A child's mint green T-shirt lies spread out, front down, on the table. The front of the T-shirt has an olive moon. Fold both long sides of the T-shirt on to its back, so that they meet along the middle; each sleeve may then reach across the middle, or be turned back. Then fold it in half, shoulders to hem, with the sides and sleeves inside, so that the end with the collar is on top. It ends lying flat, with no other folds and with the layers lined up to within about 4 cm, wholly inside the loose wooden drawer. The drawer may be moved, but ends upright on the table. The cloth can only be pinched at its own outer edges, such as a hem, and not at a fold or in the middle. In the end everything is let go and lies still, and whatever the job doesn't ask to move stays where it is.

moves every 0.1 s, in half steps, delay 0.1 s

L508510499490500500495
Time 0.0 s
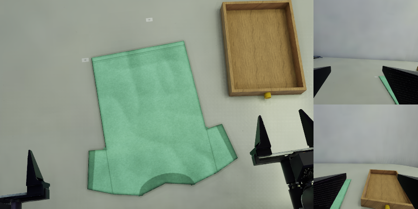C574 R570671295485508598599500515088 L425670274489504599599497511088

L518518499482502499495
L535526499472508500492
L540534500464508498494
L546540501460508498492
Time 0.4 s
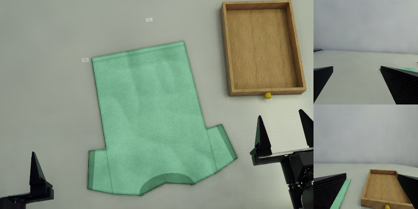C574 R570671295485508598599500515088 L427675273487518598599499513080

L551544500460510498495
L551548500458510499493
L549550500457508501495
L547550497457508501492
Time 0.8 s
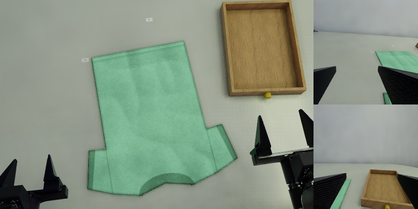C574 R570671295485508598599500515088 L435683273490542590599499511071

L547552497455508501494
L543550497457506501492
L543550497457506501495
L543550497457506501493
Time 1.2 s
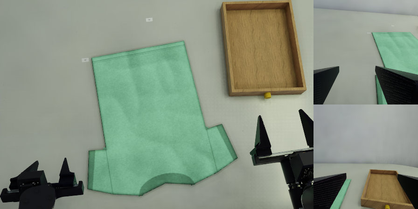C574 R570671295485508598599500515088 L443692272493565576600501508061

L543550497457506501495
L541548496455504501492
L539544496457504501494
L527528498474504500500
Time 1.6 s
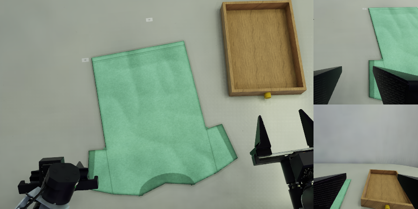C574 R570671295485508598599500515088 L450701271495583555600503505051

L522524499476502500495
L523524498474502500495
L522522499476502498500
L516516499484500499500
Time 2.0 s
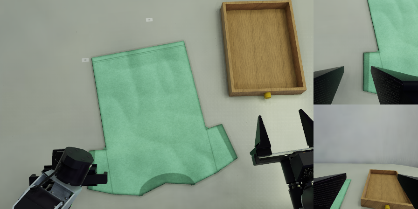C574 R570671295485508598599500515088 L454705271496591541600503502046

L512514498486500500495
L514514498484500499495
L514514498482500499500
L514512498482500499500
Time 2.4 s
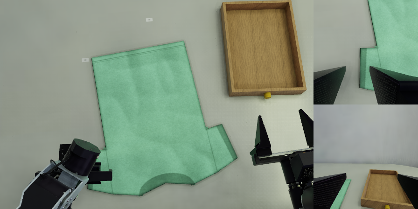C574 R570671295485508598599500515088 L457708270496595531600504501041

L514512500484500499500
L510510502490500498500
L506506501
L504504499
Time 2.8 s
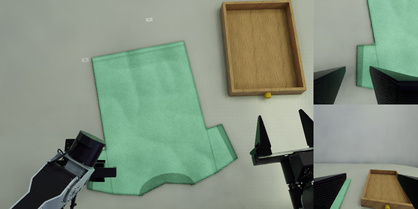C574 R570671295485508598599500515088 L458709270496597524600504500041

L504502499
L504500499
L504500501
hold
hold
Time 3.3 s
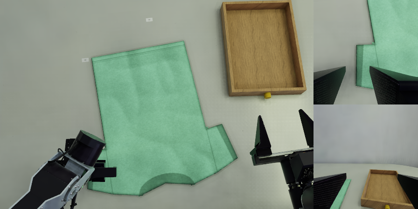C574 R570671295485508598599500515088 L459709270497597523600503500041

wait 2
L500520498
L500536498
L497544493
L495534491
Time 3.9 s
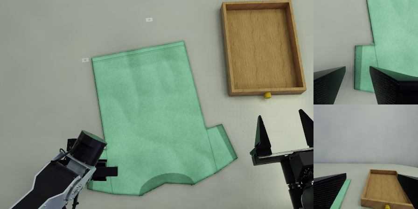C574 R570671295485508598599500515088 L459713271497597524600503501041

L497528493
L499524496498500500500
L497522495
L497520495
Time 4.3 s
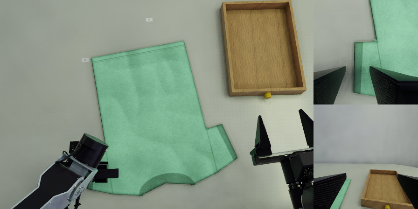C574 R570671295485508598599500515088 L459717270497597523600503501041

L496520497
L497520495
L497520495
L498512498498502502460
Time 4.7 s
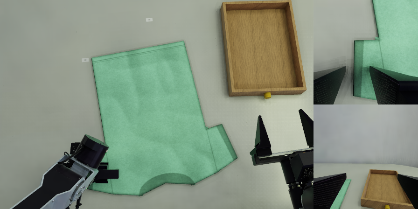C574 R570671295485508598599500515088 L459721270497597523600503501041

L498506498498502502460
L498504500500500500475
L500504500500500500489
L498502500500500500489
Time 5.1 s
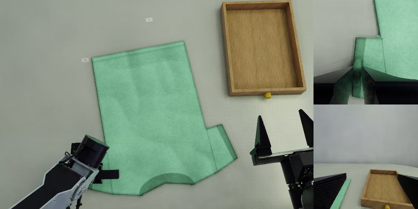C574 R570671295485508598599500515088 L459721270497598522600503501012

L498502498500502500489
hold
hold
L498502498
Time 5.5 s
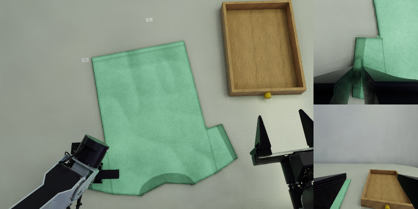C574 R570671295485508598599500515088 L459722270497597522600503500012

L498502498
L498502498
L499502496
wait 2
L504480501492498497490
L512458504487498494490
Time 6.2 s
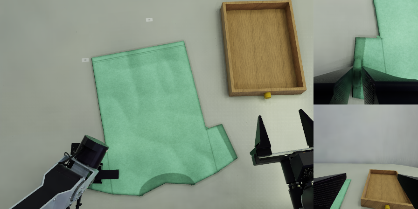C574 R570671295485508598599500515088 L459722269498598521600502500012

L524426512485492494490
L540398529487486492490
L556390533493488495490
L565394535498490500490
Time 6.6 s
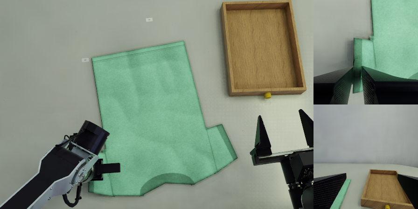C574 R570671295485508598599500515088 L462709268499600506600501507012

L577404528500494502490
L581410527501496504490
L589420526501496504490
L593426529503496505490
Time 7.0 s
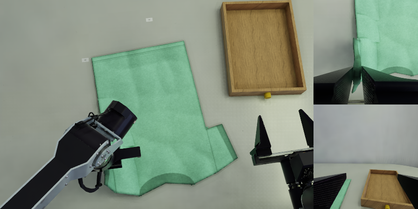C574 R570671295485508598599500515088 L475692272497600503599503514012

L589446528503498505490
L585460526503498505490
L574472520501498506490
L576488520501498506490
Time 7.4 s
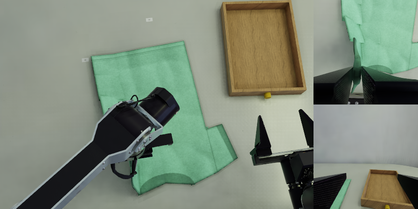C574 R570671295485508598599500515088 L490682275493600502598506518012

L578500520503498509490
L574508520503498509490
L566528517503498509490
L560546516502498511490
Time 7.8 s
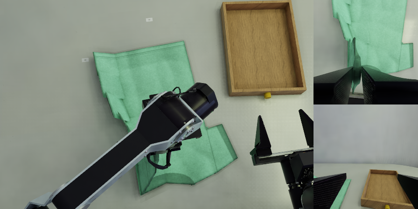C574 R570671295485508598599500515088 L503683278488599501597511520012

L551552512500498512490
L533560507500498514490
L517560505500498512490
L510556504500500512490
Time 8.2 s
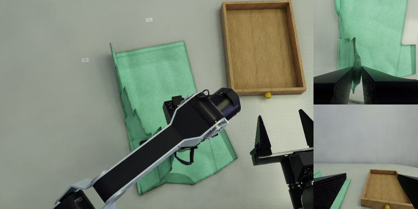C574 R570671295485508598599500515088 L510693280480598500596519522012

L509544506502500511490
L508536503503500509490
L507526505
L507518505504500503490
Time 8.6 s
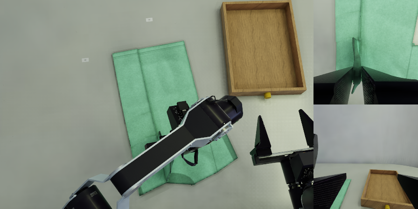C574 R570671295485508598599500515088 L510702280474596498594526522012

L503514505503500505490
L504514503
L506512503503500505490
L505510505
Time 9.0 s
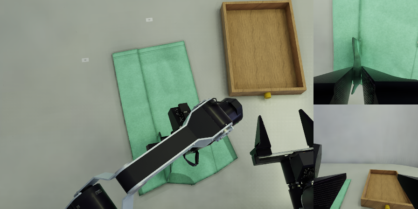C574 R570671295485508598599500515088 L510705280471596498593529522012

L505514505504500503490
L503506505
L505500505504500501525
L507496505504500499525
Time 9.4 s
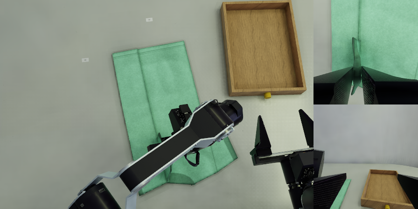C574 R570671295485508598599500515088 L510708280469595497593531522014

L505496505504500499518
L505494505
L505494505
L506496503
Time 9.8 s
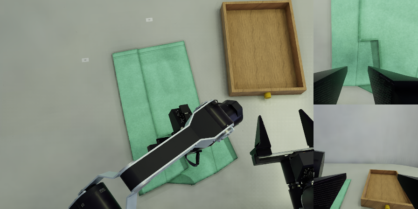C574 R570671295485508598599500515088 L510708280469595497592531522035

L506496503
L504498503
hold
hold
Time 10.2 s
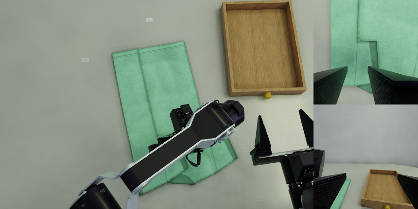C574 R570671295485508598599500515088 L511708280469595499593530523035

hold
L506480503502500498500
L513460506503500496500
L529456523508504485500
L545464537514504476500
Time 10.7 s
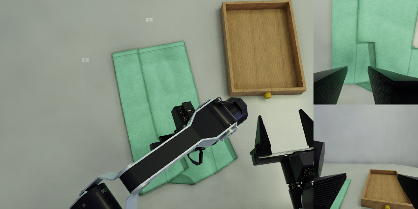C574 R570671295485508598599500515088 L513703282472596501593527523035

L549486548514504474500
L552504555514504474500
L534514544509502481500
L528526539506502485500
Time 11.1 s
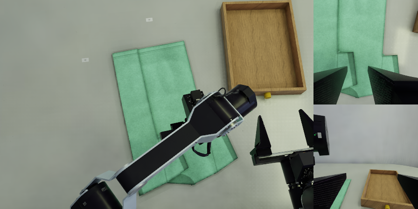C574 R570671295485508598599500515088 L523700291488598513597509522035

L530528539506504485500
L531530537506504485500
L520524525504502490500
L515520519502502490505
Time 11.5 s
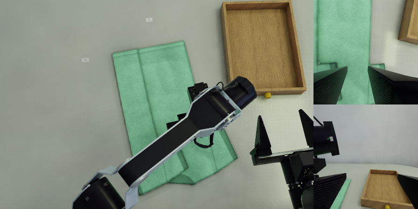C574 R570671295485508598599500515088 L529704298498598519598498520035

L514520516502502490505
L510518516503502492500
L506516511501502494500
L507512509501502494500
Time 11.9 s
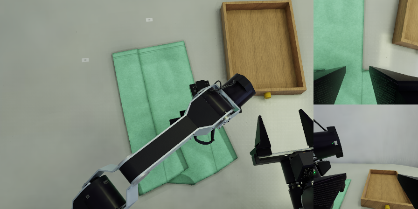C574 R570671295485508598599500515088 L532707302504597522598491519040

L505510509
L505510509501502496500
L507510509501502494500
L505510507
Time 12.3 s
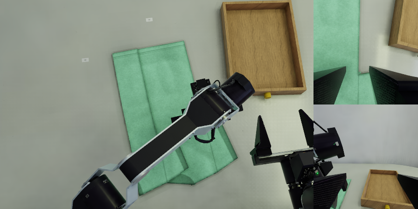C574 R570671295485508598599500515088 L533708303507597524598488519039

L498510502
L498506500
L498506500
L498504500
L498504500
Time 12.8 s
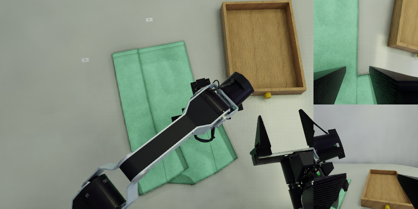C574 R570671295485508598599500515088 L534709304509596525597486518039

L498504500
hold
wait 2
L498522500
L498538500
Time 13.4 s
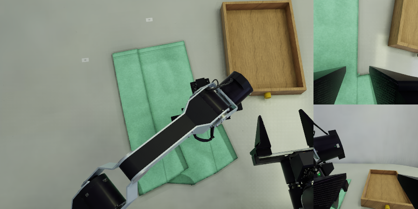C574 R570671295485508598599500515088 L534709304510596524597486518039

L495544495
L495528495
L497522495
L498520498
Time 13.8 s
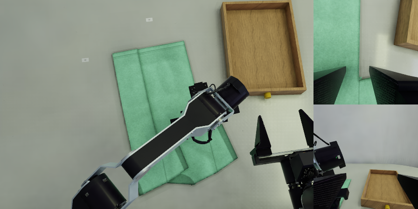C574 R570671295485508598599500515088 L534716304509597524597486518039

L498522498
L496520497498498500500
L496520497
L496518497
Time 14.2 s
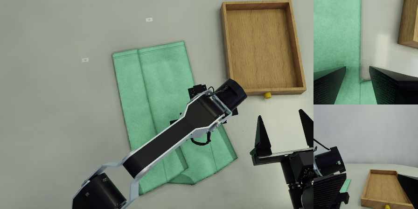C574 R570671295485508598599500515088 L534719304510597524597486518040

L496518497
L498516498498500502500
L498510498498500502460
L496510497498500502460
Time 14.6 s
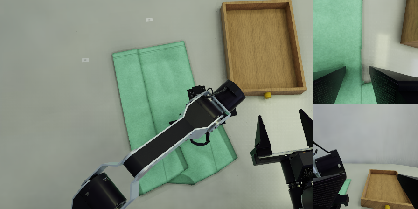C574 R570671295485508598599500515088 L534721304510597524597485518032

L499510496498500502475
L497508495500500502489
L499506496500500502489
L497506495498500502489
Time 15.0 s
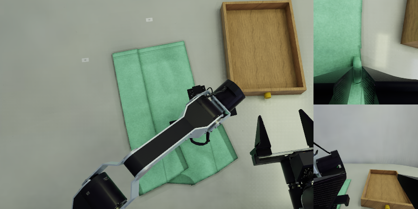C574 R570671295485508598599500515088 L534721304510597524597485518012

L496506497
L498504498
L498504498
L498504498
L498504498
L498504498
L498504498
L498504498
L498504498
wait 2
L494476499499500504490
L490452498501500506490
L474416500
L465384505506500499490
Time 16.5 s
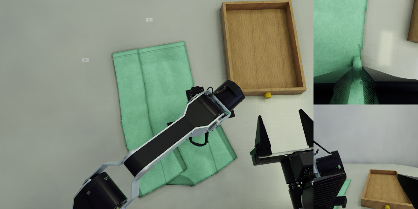C574 R570671295485508598599500515088 L531720302505598519598491519012

L447368504509498493490
L433374504510498487490
L417390497511498483490
L412400496512498478490
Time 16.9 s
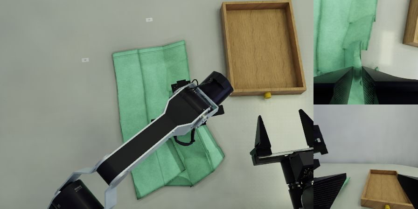C574 R570671295485508598599500515088 L519703300506598520598490518012

L416438493512498474490
L424474494512496474490
L428498493512496478490
L456494497508498487490
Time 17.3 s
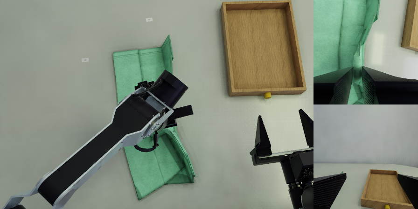C574 R570671295485508598599500515088 L505698297520595523595476518012

L477500502511498483490
L496508510514498476490
L489516504509498479490
L487514506509498483490
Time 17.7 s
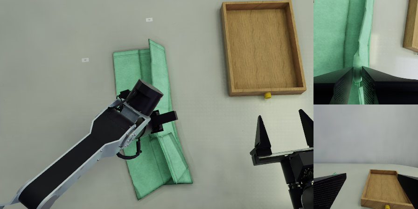C574 R570671295485508598599500515088 L500703296529592525592466518012

L492504511510498485490
L498498510510500487490
L504494511510500487490
L506494511510500487490
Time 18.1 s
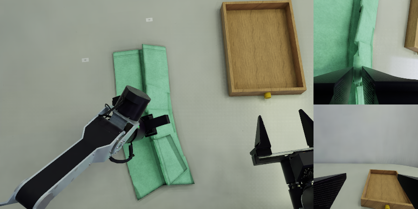C574 R570671295485508598599500515088 L499708296536589526589459518012

L506494513508498485490
L504494513508498485490
L504492513508498489490
L502488512507498493525
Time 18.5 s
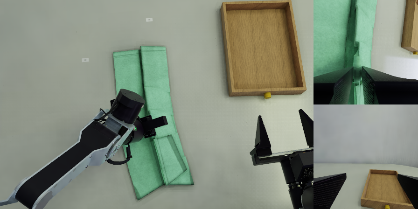C574 R570671295485508598599500515088 L500710296542586528586452517012

L504484513507498495525
L504482513507498497518
L504480513507498497500
L504480513507498497500
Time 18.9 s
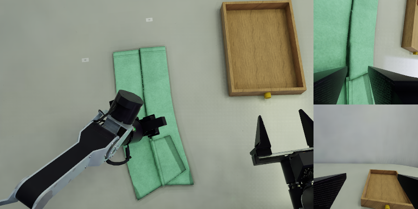C574 R570671295485508598599500515088 L499711296543586528586451517035

L504480513509500495500
L504484511507500497500
L503488509
L501494504
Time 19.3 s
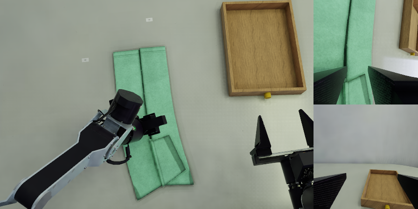C574 R570671295485508598599500515088 L500710297544585530585450516035

L502494502
L500496502
hold
hold
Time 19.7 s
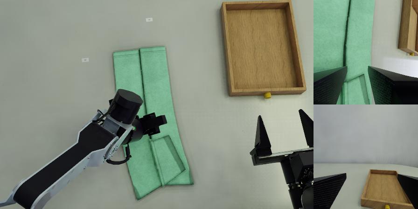C574 R570671295485508598599500515088 L500709297544584530585450516035

hold
R490506496495494495500 L498492498
R479512491489488490500 L494484497
R466518484484480483493 L489474494
R459520479481476481493 L485470494502498502500
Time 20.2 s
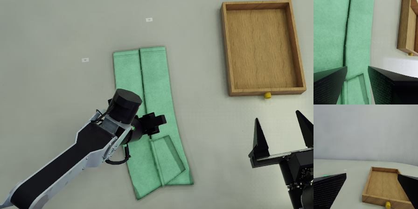C574 R568673294481514597598496520087 L499708297544584530585450516035

R455522479479474480493 L481468491504496503500
R453522478481472481500 L478470488506496503500
R453526478481472479494 L474474486505496505500
R453528476481472479500 L472478485503496507500
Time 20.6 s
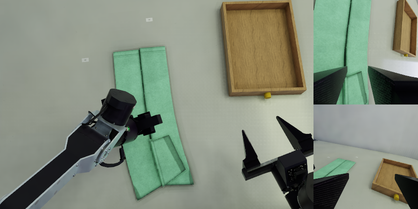C574 R559677290467529590591486538078 L496701296543584534585450516035

R453528476481470479494 L470480485503496507500
R453528476481470479500 L470480485505496505500
R453530476481470479495 L468484483505496505500
R451532474481470479500 L466484483503496505500
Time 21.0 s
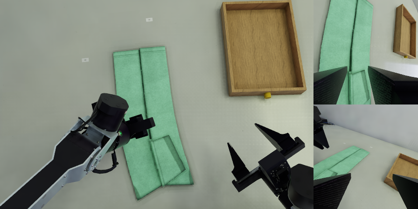C574 R550682285456545578579479557071 L491697294540584538586452517035

R453532474483470479494 L466486483503496507500
R453532474483468477500 L466486484503496507500
R453530476483468479494 L466488483503496505500
R451530476483468481500 L464488484503496505500
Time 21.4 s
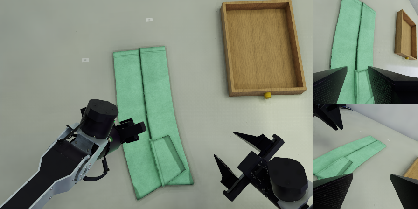C574 R541688281449559562562476574064 L486693291536584541587454518035

R453530476485468479495 L464490484503496505500
R451528474487466480500 L464490484505496505500
R451528474487466482494 L462492482505496507500
R453528476484466483500 L462492482503496507500
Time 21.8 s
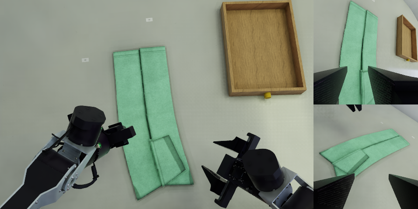C574 R533694276446572544541477588058 L480691289533583545588455518035

R453528478484466483495 L464492482503496505500
R455526479487468482500 L464492484503496505500
R455526479487468482494 L462494482503496505500
R455526477486466484500 L462496482503494505500
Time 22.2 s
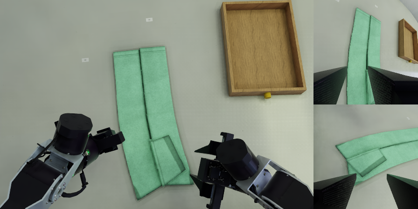C574 R524699272447581525517481597051 L473688286530583548588457519035

R457526477486466484494 L462498482503494507500
R459528475487466482500 L462498482503496507500
R459526477486466484495 L462498484505496507500
R461524478486466484500 L462498484505494505500
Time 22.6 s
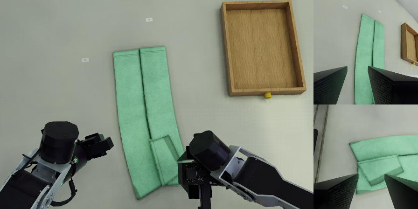C574 R516703267452587506492488599044 L467687284526582551589459520035

R476516486490480488500 L476500486
R478512488491482491500 L478502488501498504500
R480512487491478491500 L478502488501498506500
R478512488491480493500 L476504486501496504500
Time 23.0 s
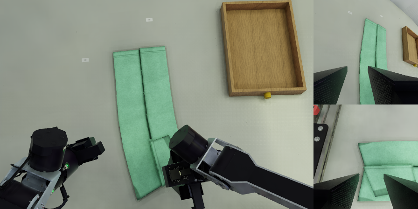C574 R510706265458591494475495597042 L462686282523581554589460521035

R485510492493488495500 L483504489
R487508492495490495493 L485506492501498504500
R487506490495488493493 L485506492
R485506490495486493500 L485506492501498504500
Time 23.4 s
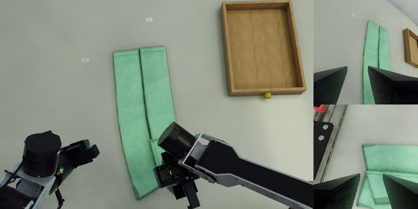C574 R508708263463592486466500594037 L459686281521580556590461522035

R485506492495486495500 L483504491
R487508492493486495500 L483504489501498504500
R491506493495490495500 L487504492
R495504495496496497500 L493506493
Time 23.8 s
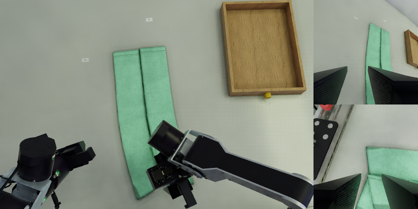C574 R505709262468593481458504591035 L457686280519579558590462522035

R497500495 L497508495
L497508495
L497506495
L497506495
L498506498
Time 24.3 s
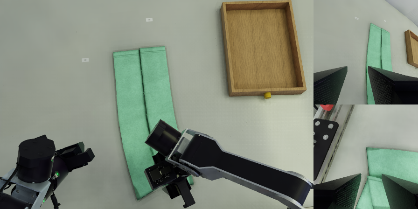C574 R505709262468593480457505590035 L457686280519580558590463522035

L498504498
hold
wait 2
R495520493503492496500
R490534486503488494500
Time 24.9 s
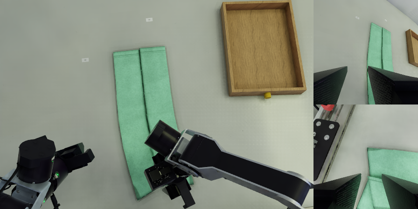C574 R505709261469593479456506590035 L456686279518580557590463522035

R490540486503488494500
R491532493505490497500
R496526499
R500524502
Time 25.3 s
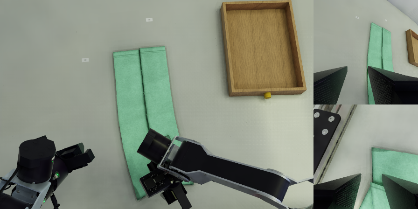C574 R503715258473594477450506586035 L456686279518580557590463522035

R500520502
R504520503
R504518503
R504518503500502498500
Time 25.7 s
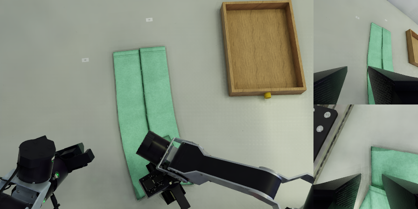C574 R502718258473594478449506586035 L456686279518580557590463522035

R502518502
R501512504502502498465
R501510504502500500465
R506508499500500498480
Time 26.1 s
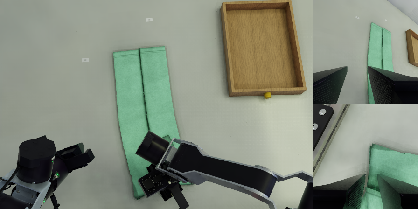C574 R502720259472594479449505586017 L456686279518580557590463522035

R508508499499502496488
R508508499499500496488
R506508499500500498488
R506506499
R506506499
R508508499
R506506499
R506506499
R506506499
R506506499
R506506499
R507486493499502504490
R508464485498502512490
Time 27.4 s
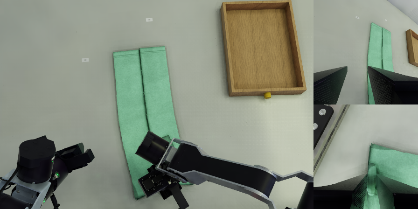C574 R502720259472594479449505586013 L456686279518580557590463522035

R511428471499506520490
R509398467500510526490
R510386461500510524490
R511386459499510518490
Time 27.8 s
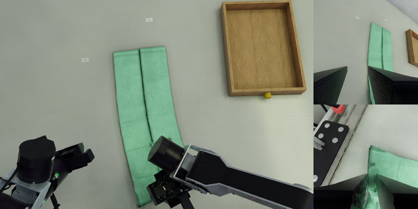C574 R504707253461590479453501588013 L456686279518580557590463522035

R511388455498506514490
R509388457496504510490
R505384458497502508490
R505384458497502508490
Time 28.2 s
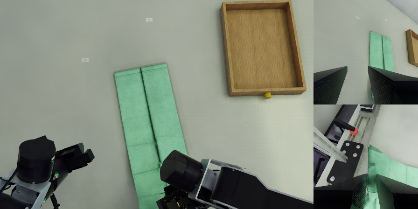C574 R508688244457587477458503591013 L456686279518580557590463522035

R500398472489506506490
R496416485483508505490
R484456524481510503490
R474488559484512499490
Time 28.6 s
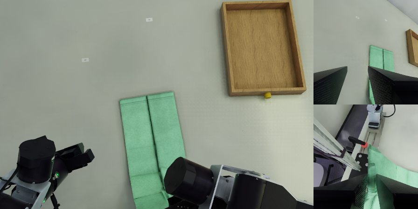C574 R508671239454584470461511591013 L456686279518580557590463522035

R472510575485512496490
R472512575485512496490
R472512575485512496490
R472512573485510496490
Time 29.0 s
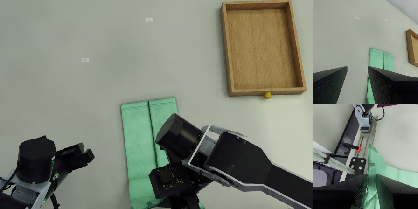C574 R503672251454581464467522592013 L456686279518580557590463522035

R474514575485510496490
R476516577484512497490
R478516575484512497490
R480518576483510495490
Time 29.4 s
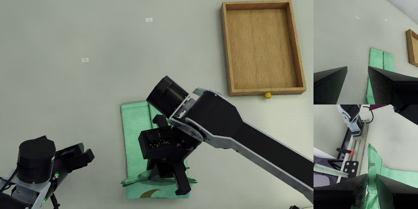C574 R498675265453578458473533591013 L456686279518580557590463522035

R482518572485508496490
R483518566486508496490
R488512551490506498490
R491510541492506499490
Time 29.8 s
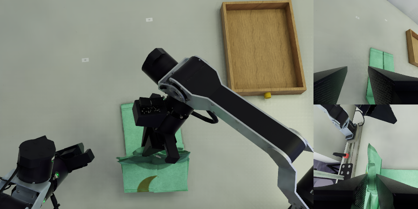C574 R495679276454575452478543588013 L456686279518580557590463522035

R492508535494504499490
R493508531494504499490
R496506526
R497504522498504502490
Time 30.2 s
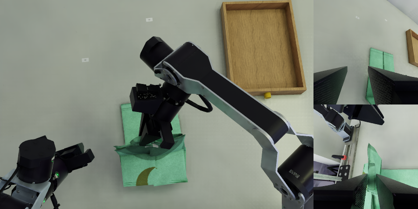C574 R494681282454573449481547586012 L456686279518580557590463522035

R497502520498502502490
R499502518496502499490
R499504520
R497502518
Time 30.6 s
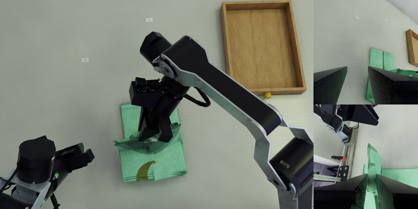C574 R493683285454572448481549585012 L456686279518580557590463522035

R498500512
R501496506
R501496504
R501496506
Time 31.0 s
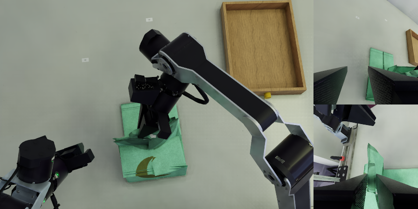C574 R493683286454572448482550585012 L456686279518580557590463522035

R501496504
R501496504
hold
hold
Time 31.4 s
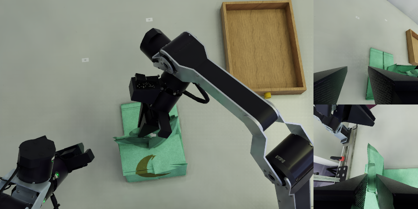C574 R493683287454572448482550585012 L456686279518580557590463522035

hold
hold
hold
hold
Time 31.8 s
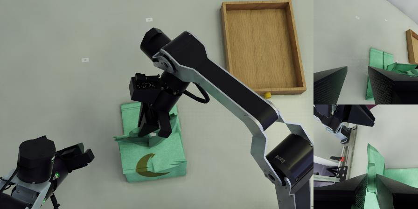C574 R493683287453572448482550585012 L456686279518580557590463522035

hold
hold
hold
hold
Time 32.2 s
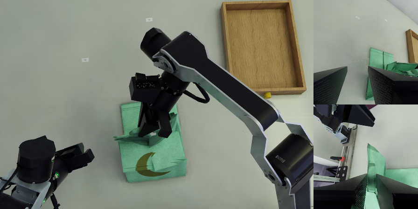C574 R493683287453572448482550585012 L456686279518580557590463522035

hold
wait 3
R501508516494502499490
R503516535490504498490
R501536555488506498490
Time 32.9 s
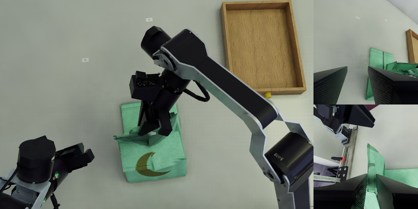C574 R493683288453571447482551584012 L456686279518580557590463522035

R500546563488506498490
R501544557490504496490
R499548555492504497490
R496554554492506497490
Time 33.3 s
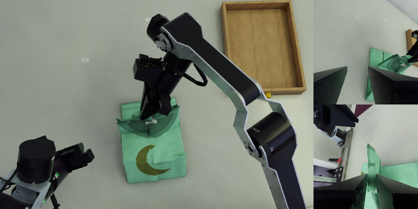C574 R494689298452568444485557581012 L456686279518580557590463522035

R496552548494506497490
R498556540497506495490
R497554534499504494490
R495550530501504494490
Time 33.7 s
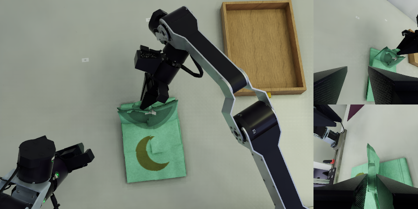C574 R493698307451566443489560579012 L456686279518580557590463522035

R498544526501504496490
R499536520501504496490
R499530516
R498526512503502496490
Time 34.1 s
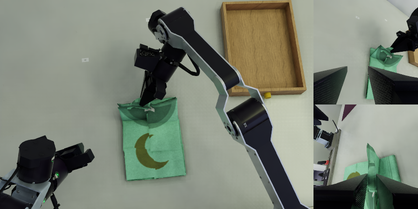C574 R492706311451567444493561579012 L456686279518580557590463522035

R498524510
R500524510
R502526511503502496490
R503530509503502494490
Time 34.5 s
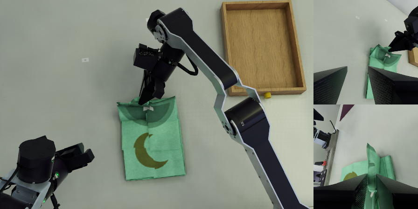C574 R492707313451567445493560580012 L456686279518580557590463522035

R503530509503500494490
R503528505501500494525
R506526503501500494525
R504518501499500496518
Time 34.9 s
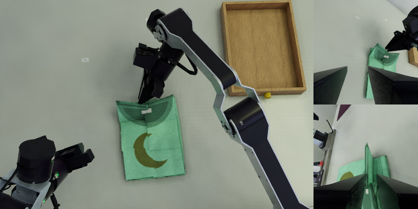C574 R492710314451569446495559580026 L456686279518580557590463522035

R502508500
R502506502
R502504500
hold
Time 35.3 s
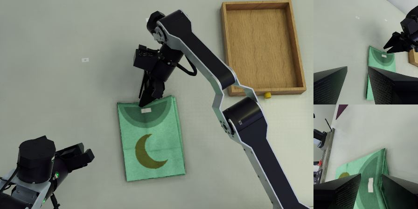C574 R492711314452569446495559580035 L456686279518580557590463522035

hold
hold
hold
hold
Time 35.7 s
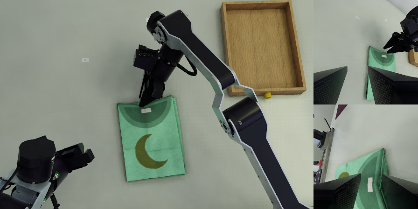C574 R492712314452569446496559580035 L456686279518580557590463522035

hold
R502498500509498495500
R504494501516496490500
R502482498524494488500
R499474496528492486500
R499470494531490485500
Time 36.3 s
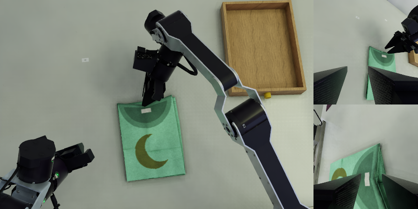C574 R494711315460579454499550587035 L456686279518580557590463522035

R501472494531492483500
R501474494531492483500
R499474494531490485500
R499478494529490484500
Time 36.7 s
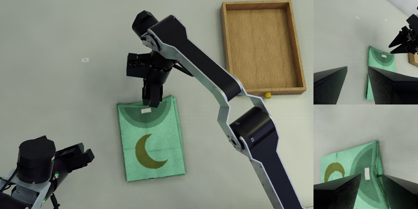C574 R496707315474592471500530595035 L456686279518580557590463522035

R501482496529492484500
R501488496529492482500
R501492494531490483500
R495496491518492491500
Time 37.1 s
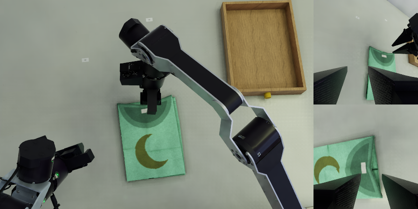C574 R497705316488599490498510600035 L456686279518580557590463522035

R495496491
R498498498
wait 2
R486516498
R474532498
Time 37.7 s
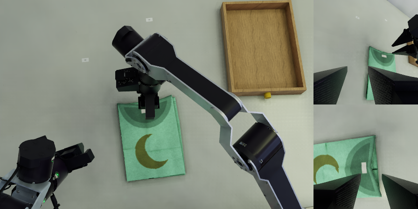C574 R496705315490599495495505600035 L456686279518580557590463522035

R464548496
R461552492
R471538493
R484532497
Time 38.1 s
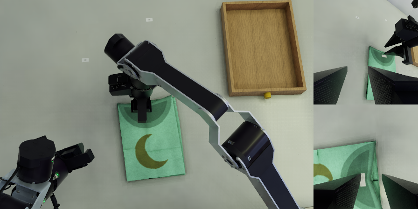C574 R491712314491599494496505600036 L456686279518580557590463522035

R494532501
R496524499
R503524494
R503522492498500498500
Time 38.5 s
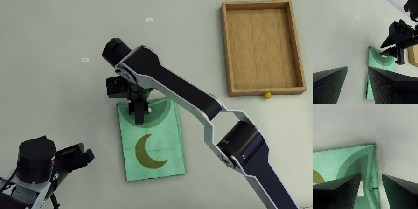C574 R490717315490599495495505600036 L456686279518580557590463522035

R505522493
R503520494496500497500
R503520494
R505526493495498495500
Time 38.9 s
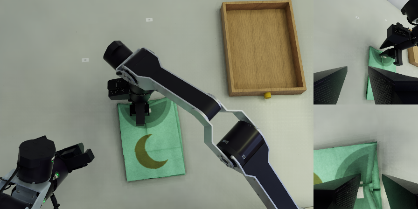C574 R490718314491599495496505600036 L456686279518580557590463522035

R506530491495498495500
R506530491495500495500
R506528491497500495464
R506528491497498495464
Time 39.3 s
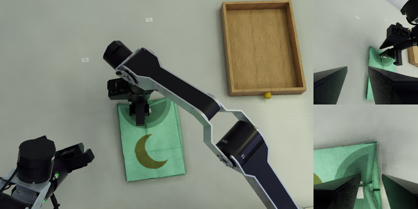C574 R490719314491599495496505600029 L456686279518580557590463522035

R506528489495498495478
R507530483493500495488
R507528483493500495488
R507528483493498495488
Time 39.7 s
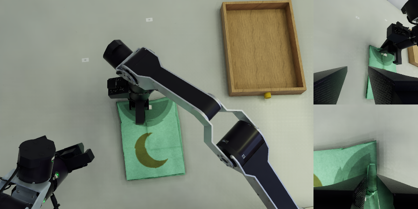C574 R490719316490599497496503600013 L456686279518580557590463522035

R507528483493498495490
R507528483493498495490
R507528483493498495490
R507528483493498495490
R507528483493498495490
R507528483493498495490
R507528483493500495490
R507528483493500495490
R500492486500498502490
R496454487507498509490
R498416477512496512490
R496386473520494513490
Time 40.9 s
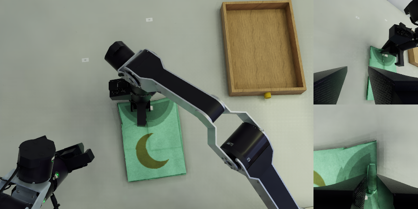C574 R491715314489599498495501600013 L456686279518580557590463522035

R495376465524494512490
R498378459525494510490
R502386450523494508490
R503388446523496508490
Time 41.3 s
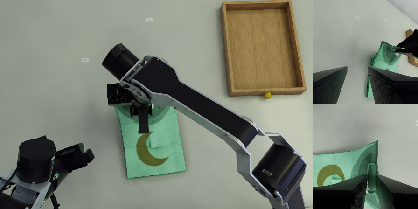C574 R491693308482598513493485599013 L456686279518580557590463522035

R500430462514498504490
R499470482506498503490
R501500496
R501504496
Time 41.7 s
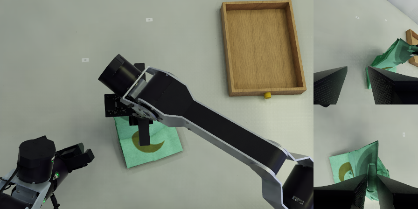C574 R491681302479595521492477597013 L456686279518580557590463522035

hold
hold
hold
hold
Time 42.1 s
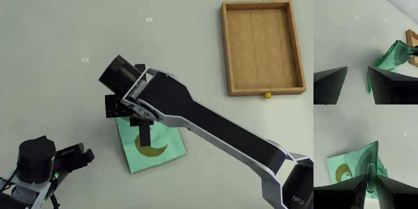C574 R491682302480596521492477597013 L456686279518580557590463522035

hold
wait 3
R502482488504498501490
R504464476506498501490
R503434454512498504490
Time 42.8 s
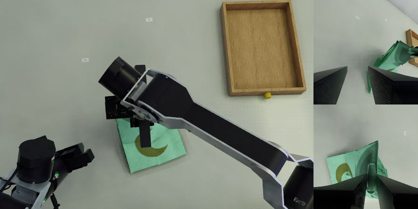C574 R491681301480595522492476597013 L456686279518580557590463522035

R505414440517498505490
R516404452519496505490
R527404472517496505490
R544432505512502504490
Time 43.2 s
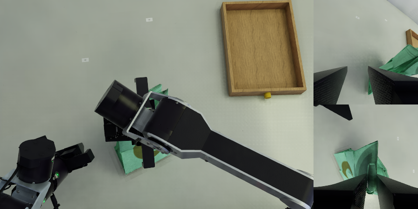C574 R494666292479592532491466593013 L456686279518580557590463522035

R554456527508502503490
R563472538
R565474539504506501490
R563468536504506503490
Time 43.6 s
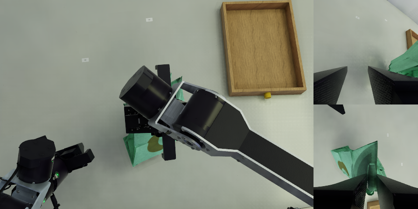C574 R503658297478590537492460591013 L456686279518580557590463522035

R559466534
R569454539504504503490
R576442544506504503490
R576450546508506503490
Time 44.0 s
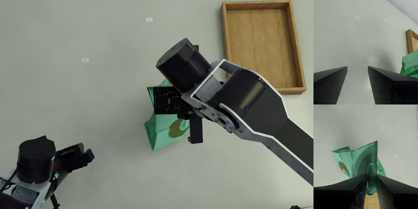C574 R516652303479590539493459591013 L456686279518580557590463522035

R570468543508506503490
R563484536506504503490
R565492537506504503490
R566496541506504503490
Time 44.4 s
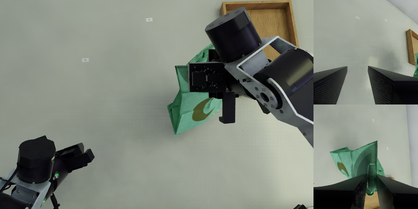C574 R529646311479588543495455589013 L456686279518580557590463522035

R566496541506506503490
R564496541506506503490
R567496539508504501490
R565496539508504501490
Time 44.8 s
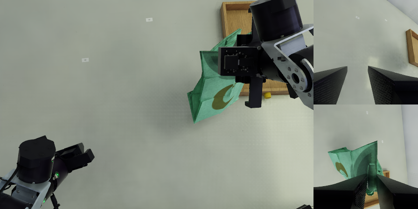C574 R541646319480586546497452588012 L456686279518580557590463522035

R565496539506506503490
R566496541506504503490
R566498543506504501490
R566500543506506501490
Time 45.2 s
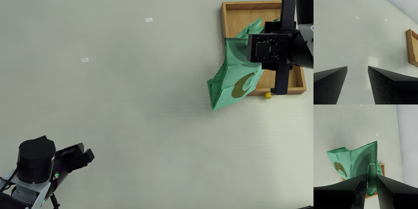C574 R554646325480585550499449586012 L456686279518580557590463522035

R560500540506504501490
R553498535506504501490
R544498527506504503490
R535500524
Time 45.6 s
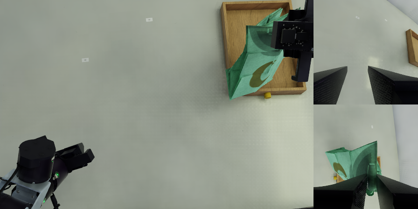C574 R565647332481583552501447585012 L456686279518580557590463522035

R529500521
R521500520
R518498517504500501490
R516498513
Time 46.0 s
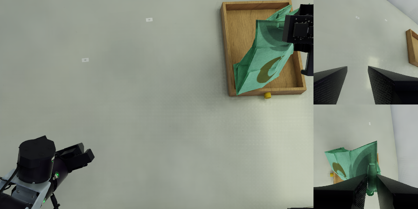C574 R570647335481583553502446584012 L456686279518580557590463522035

R516498513
R516500513
R516500515504502501490
R511498510
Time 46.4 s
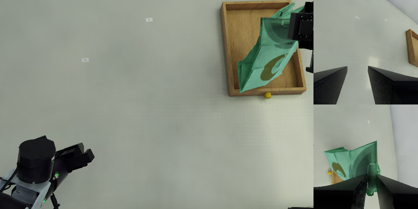C574 R572647336481582554503445584012 L456686279518580557590463522035

R505498507
R503498505
R503498505
R504498503
R502498502
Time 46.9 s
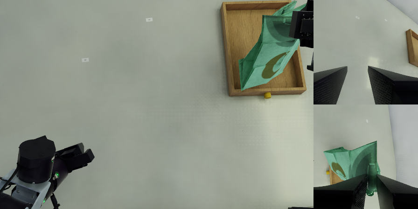C574 R573647337482581555503445583012 L456686279518580557590463522035

hold
hold
hold
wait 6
R500522502
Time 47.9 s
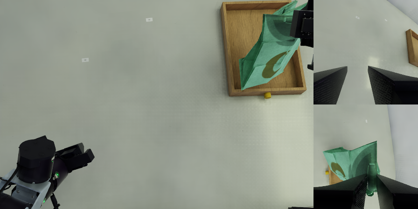C574 R573647338481581556503444583012 L456686279518580557590463522035

R500542502
R499564504
R499572508496498499490
R497572508
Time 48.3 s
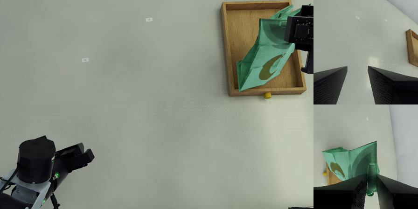C574 R573655339481581556503443582012 L456686279518580557590463522035

R497570522492500501490
R496568536490500500490
R495564542488500498490
R495560546492500499490
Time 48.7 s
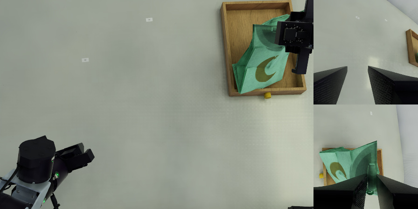C574 R573668344481583553503447585012 L456686279518580557590463522035

R494558550494502499490
R494558548494502499490
R494558550494502499490
R496558552
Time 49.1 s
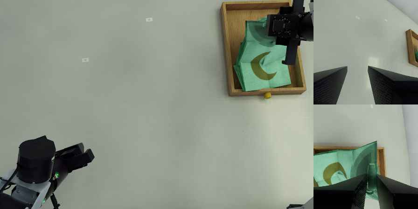C574 R573678353482585550503450587012 L456686279518580557590463522035

R496556550496502497490
R494558548492502497490
R492558551492502499490
R494556550492502499490
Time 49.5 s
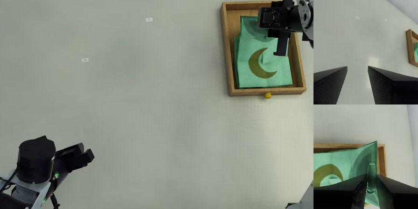C574 R573688363483586548504452588012 L456686279518580557590463522035

R495560544490504496490
R494558538488504496490
R493554531488502496490
R494544525492500497490
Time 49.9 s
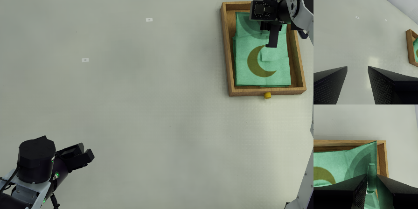C574 R573698372485589544505456590012 L456686279518580557590463522035

R495536517492500497490
R496530512492502497490
R494524509494502499490
R495520505494500499490
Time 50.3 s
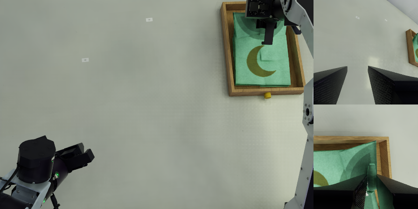C574 R573705375487590541505459591012 L456686279518580557590463522035

R495518503494500497490
R493518503494500497490
R493518503494500497490
R495518503494500499490
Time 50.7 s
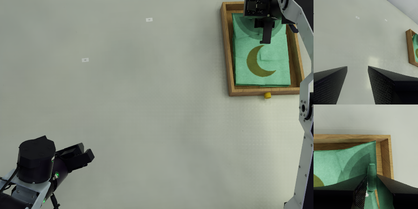C574 R572708377487591539505461592012 L456686279518580557590463522035

R496512501
R496508497
R497504495
R497502495
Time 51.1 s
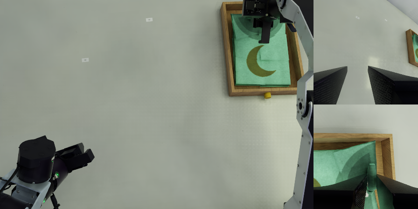C574 R572709378487592538505463593012 L456686279518580557590463522035

R496502497
R496500497
R497502495
R496502497
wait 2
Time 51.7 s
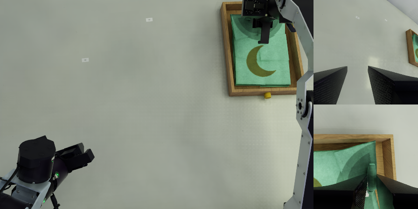C574 R572709377487592537505463593012 L456686279518580557590463522035

hold
hold
R500500500500502500525
R500500500500500500525
R500500500500500498518
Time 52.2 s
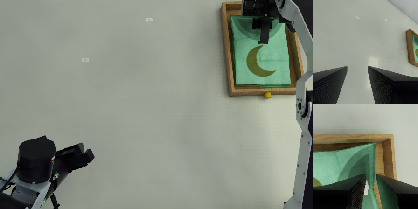C574 R572709377488592537505463593025 L456686279518580557590463522035

hold
hold
hold
hold
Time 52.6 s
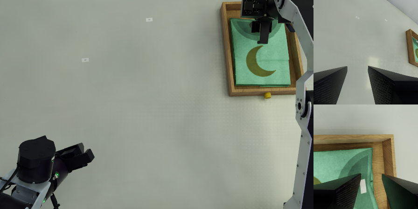C574 R572709377488592537505463593035 L456686279518580557590463522035

R501476492
R503452482
R504420464
R506400452
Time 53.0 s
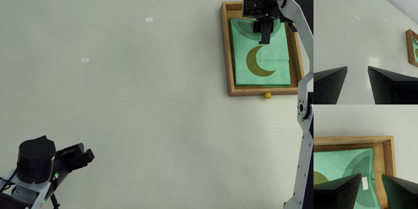C574 R572705375488593536505464593035 L456686279518580557590463522035

R506396438
R505402430
R505426428
R505444430
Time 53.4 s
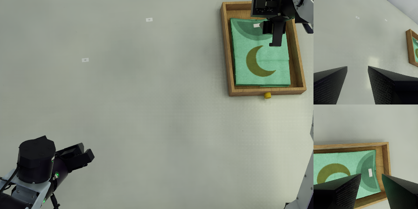C574 R572689365488592537505463593035 L456686279518580557590463522035

R505472456
R505492481
R505502495
R505502497
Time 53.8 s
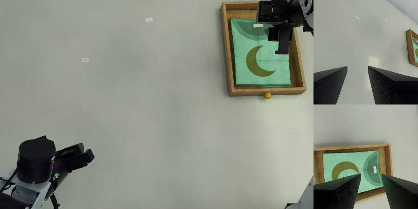C574 R572681356488592538505463593035 L456686279518580557590463522035

R506502499
R504502499
hold
hold
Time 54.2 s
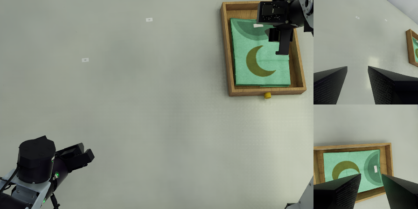C574 R572682356489592537505463593035 L456686279518580557590463522035

hold
hold
hold
hold
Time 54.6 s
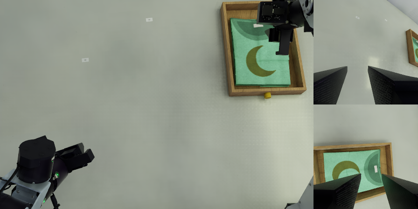C574 R572682356489592537505463593035 L456686279518580557590463522035

hold
hold
hold
hold
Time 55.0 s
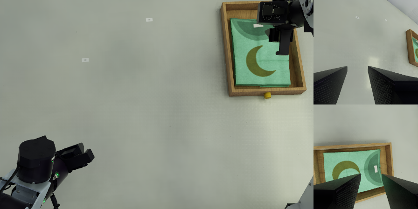C574 R572682356489592537505463593035 L456686279518580557590463522035

hold
hold
hold
hold
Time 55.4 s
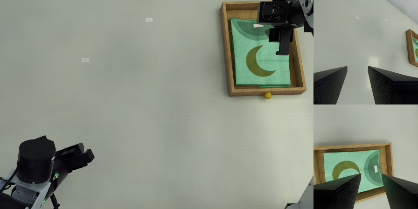C574 R572682356489592537505463593035 L456686279518580557590463522035

done
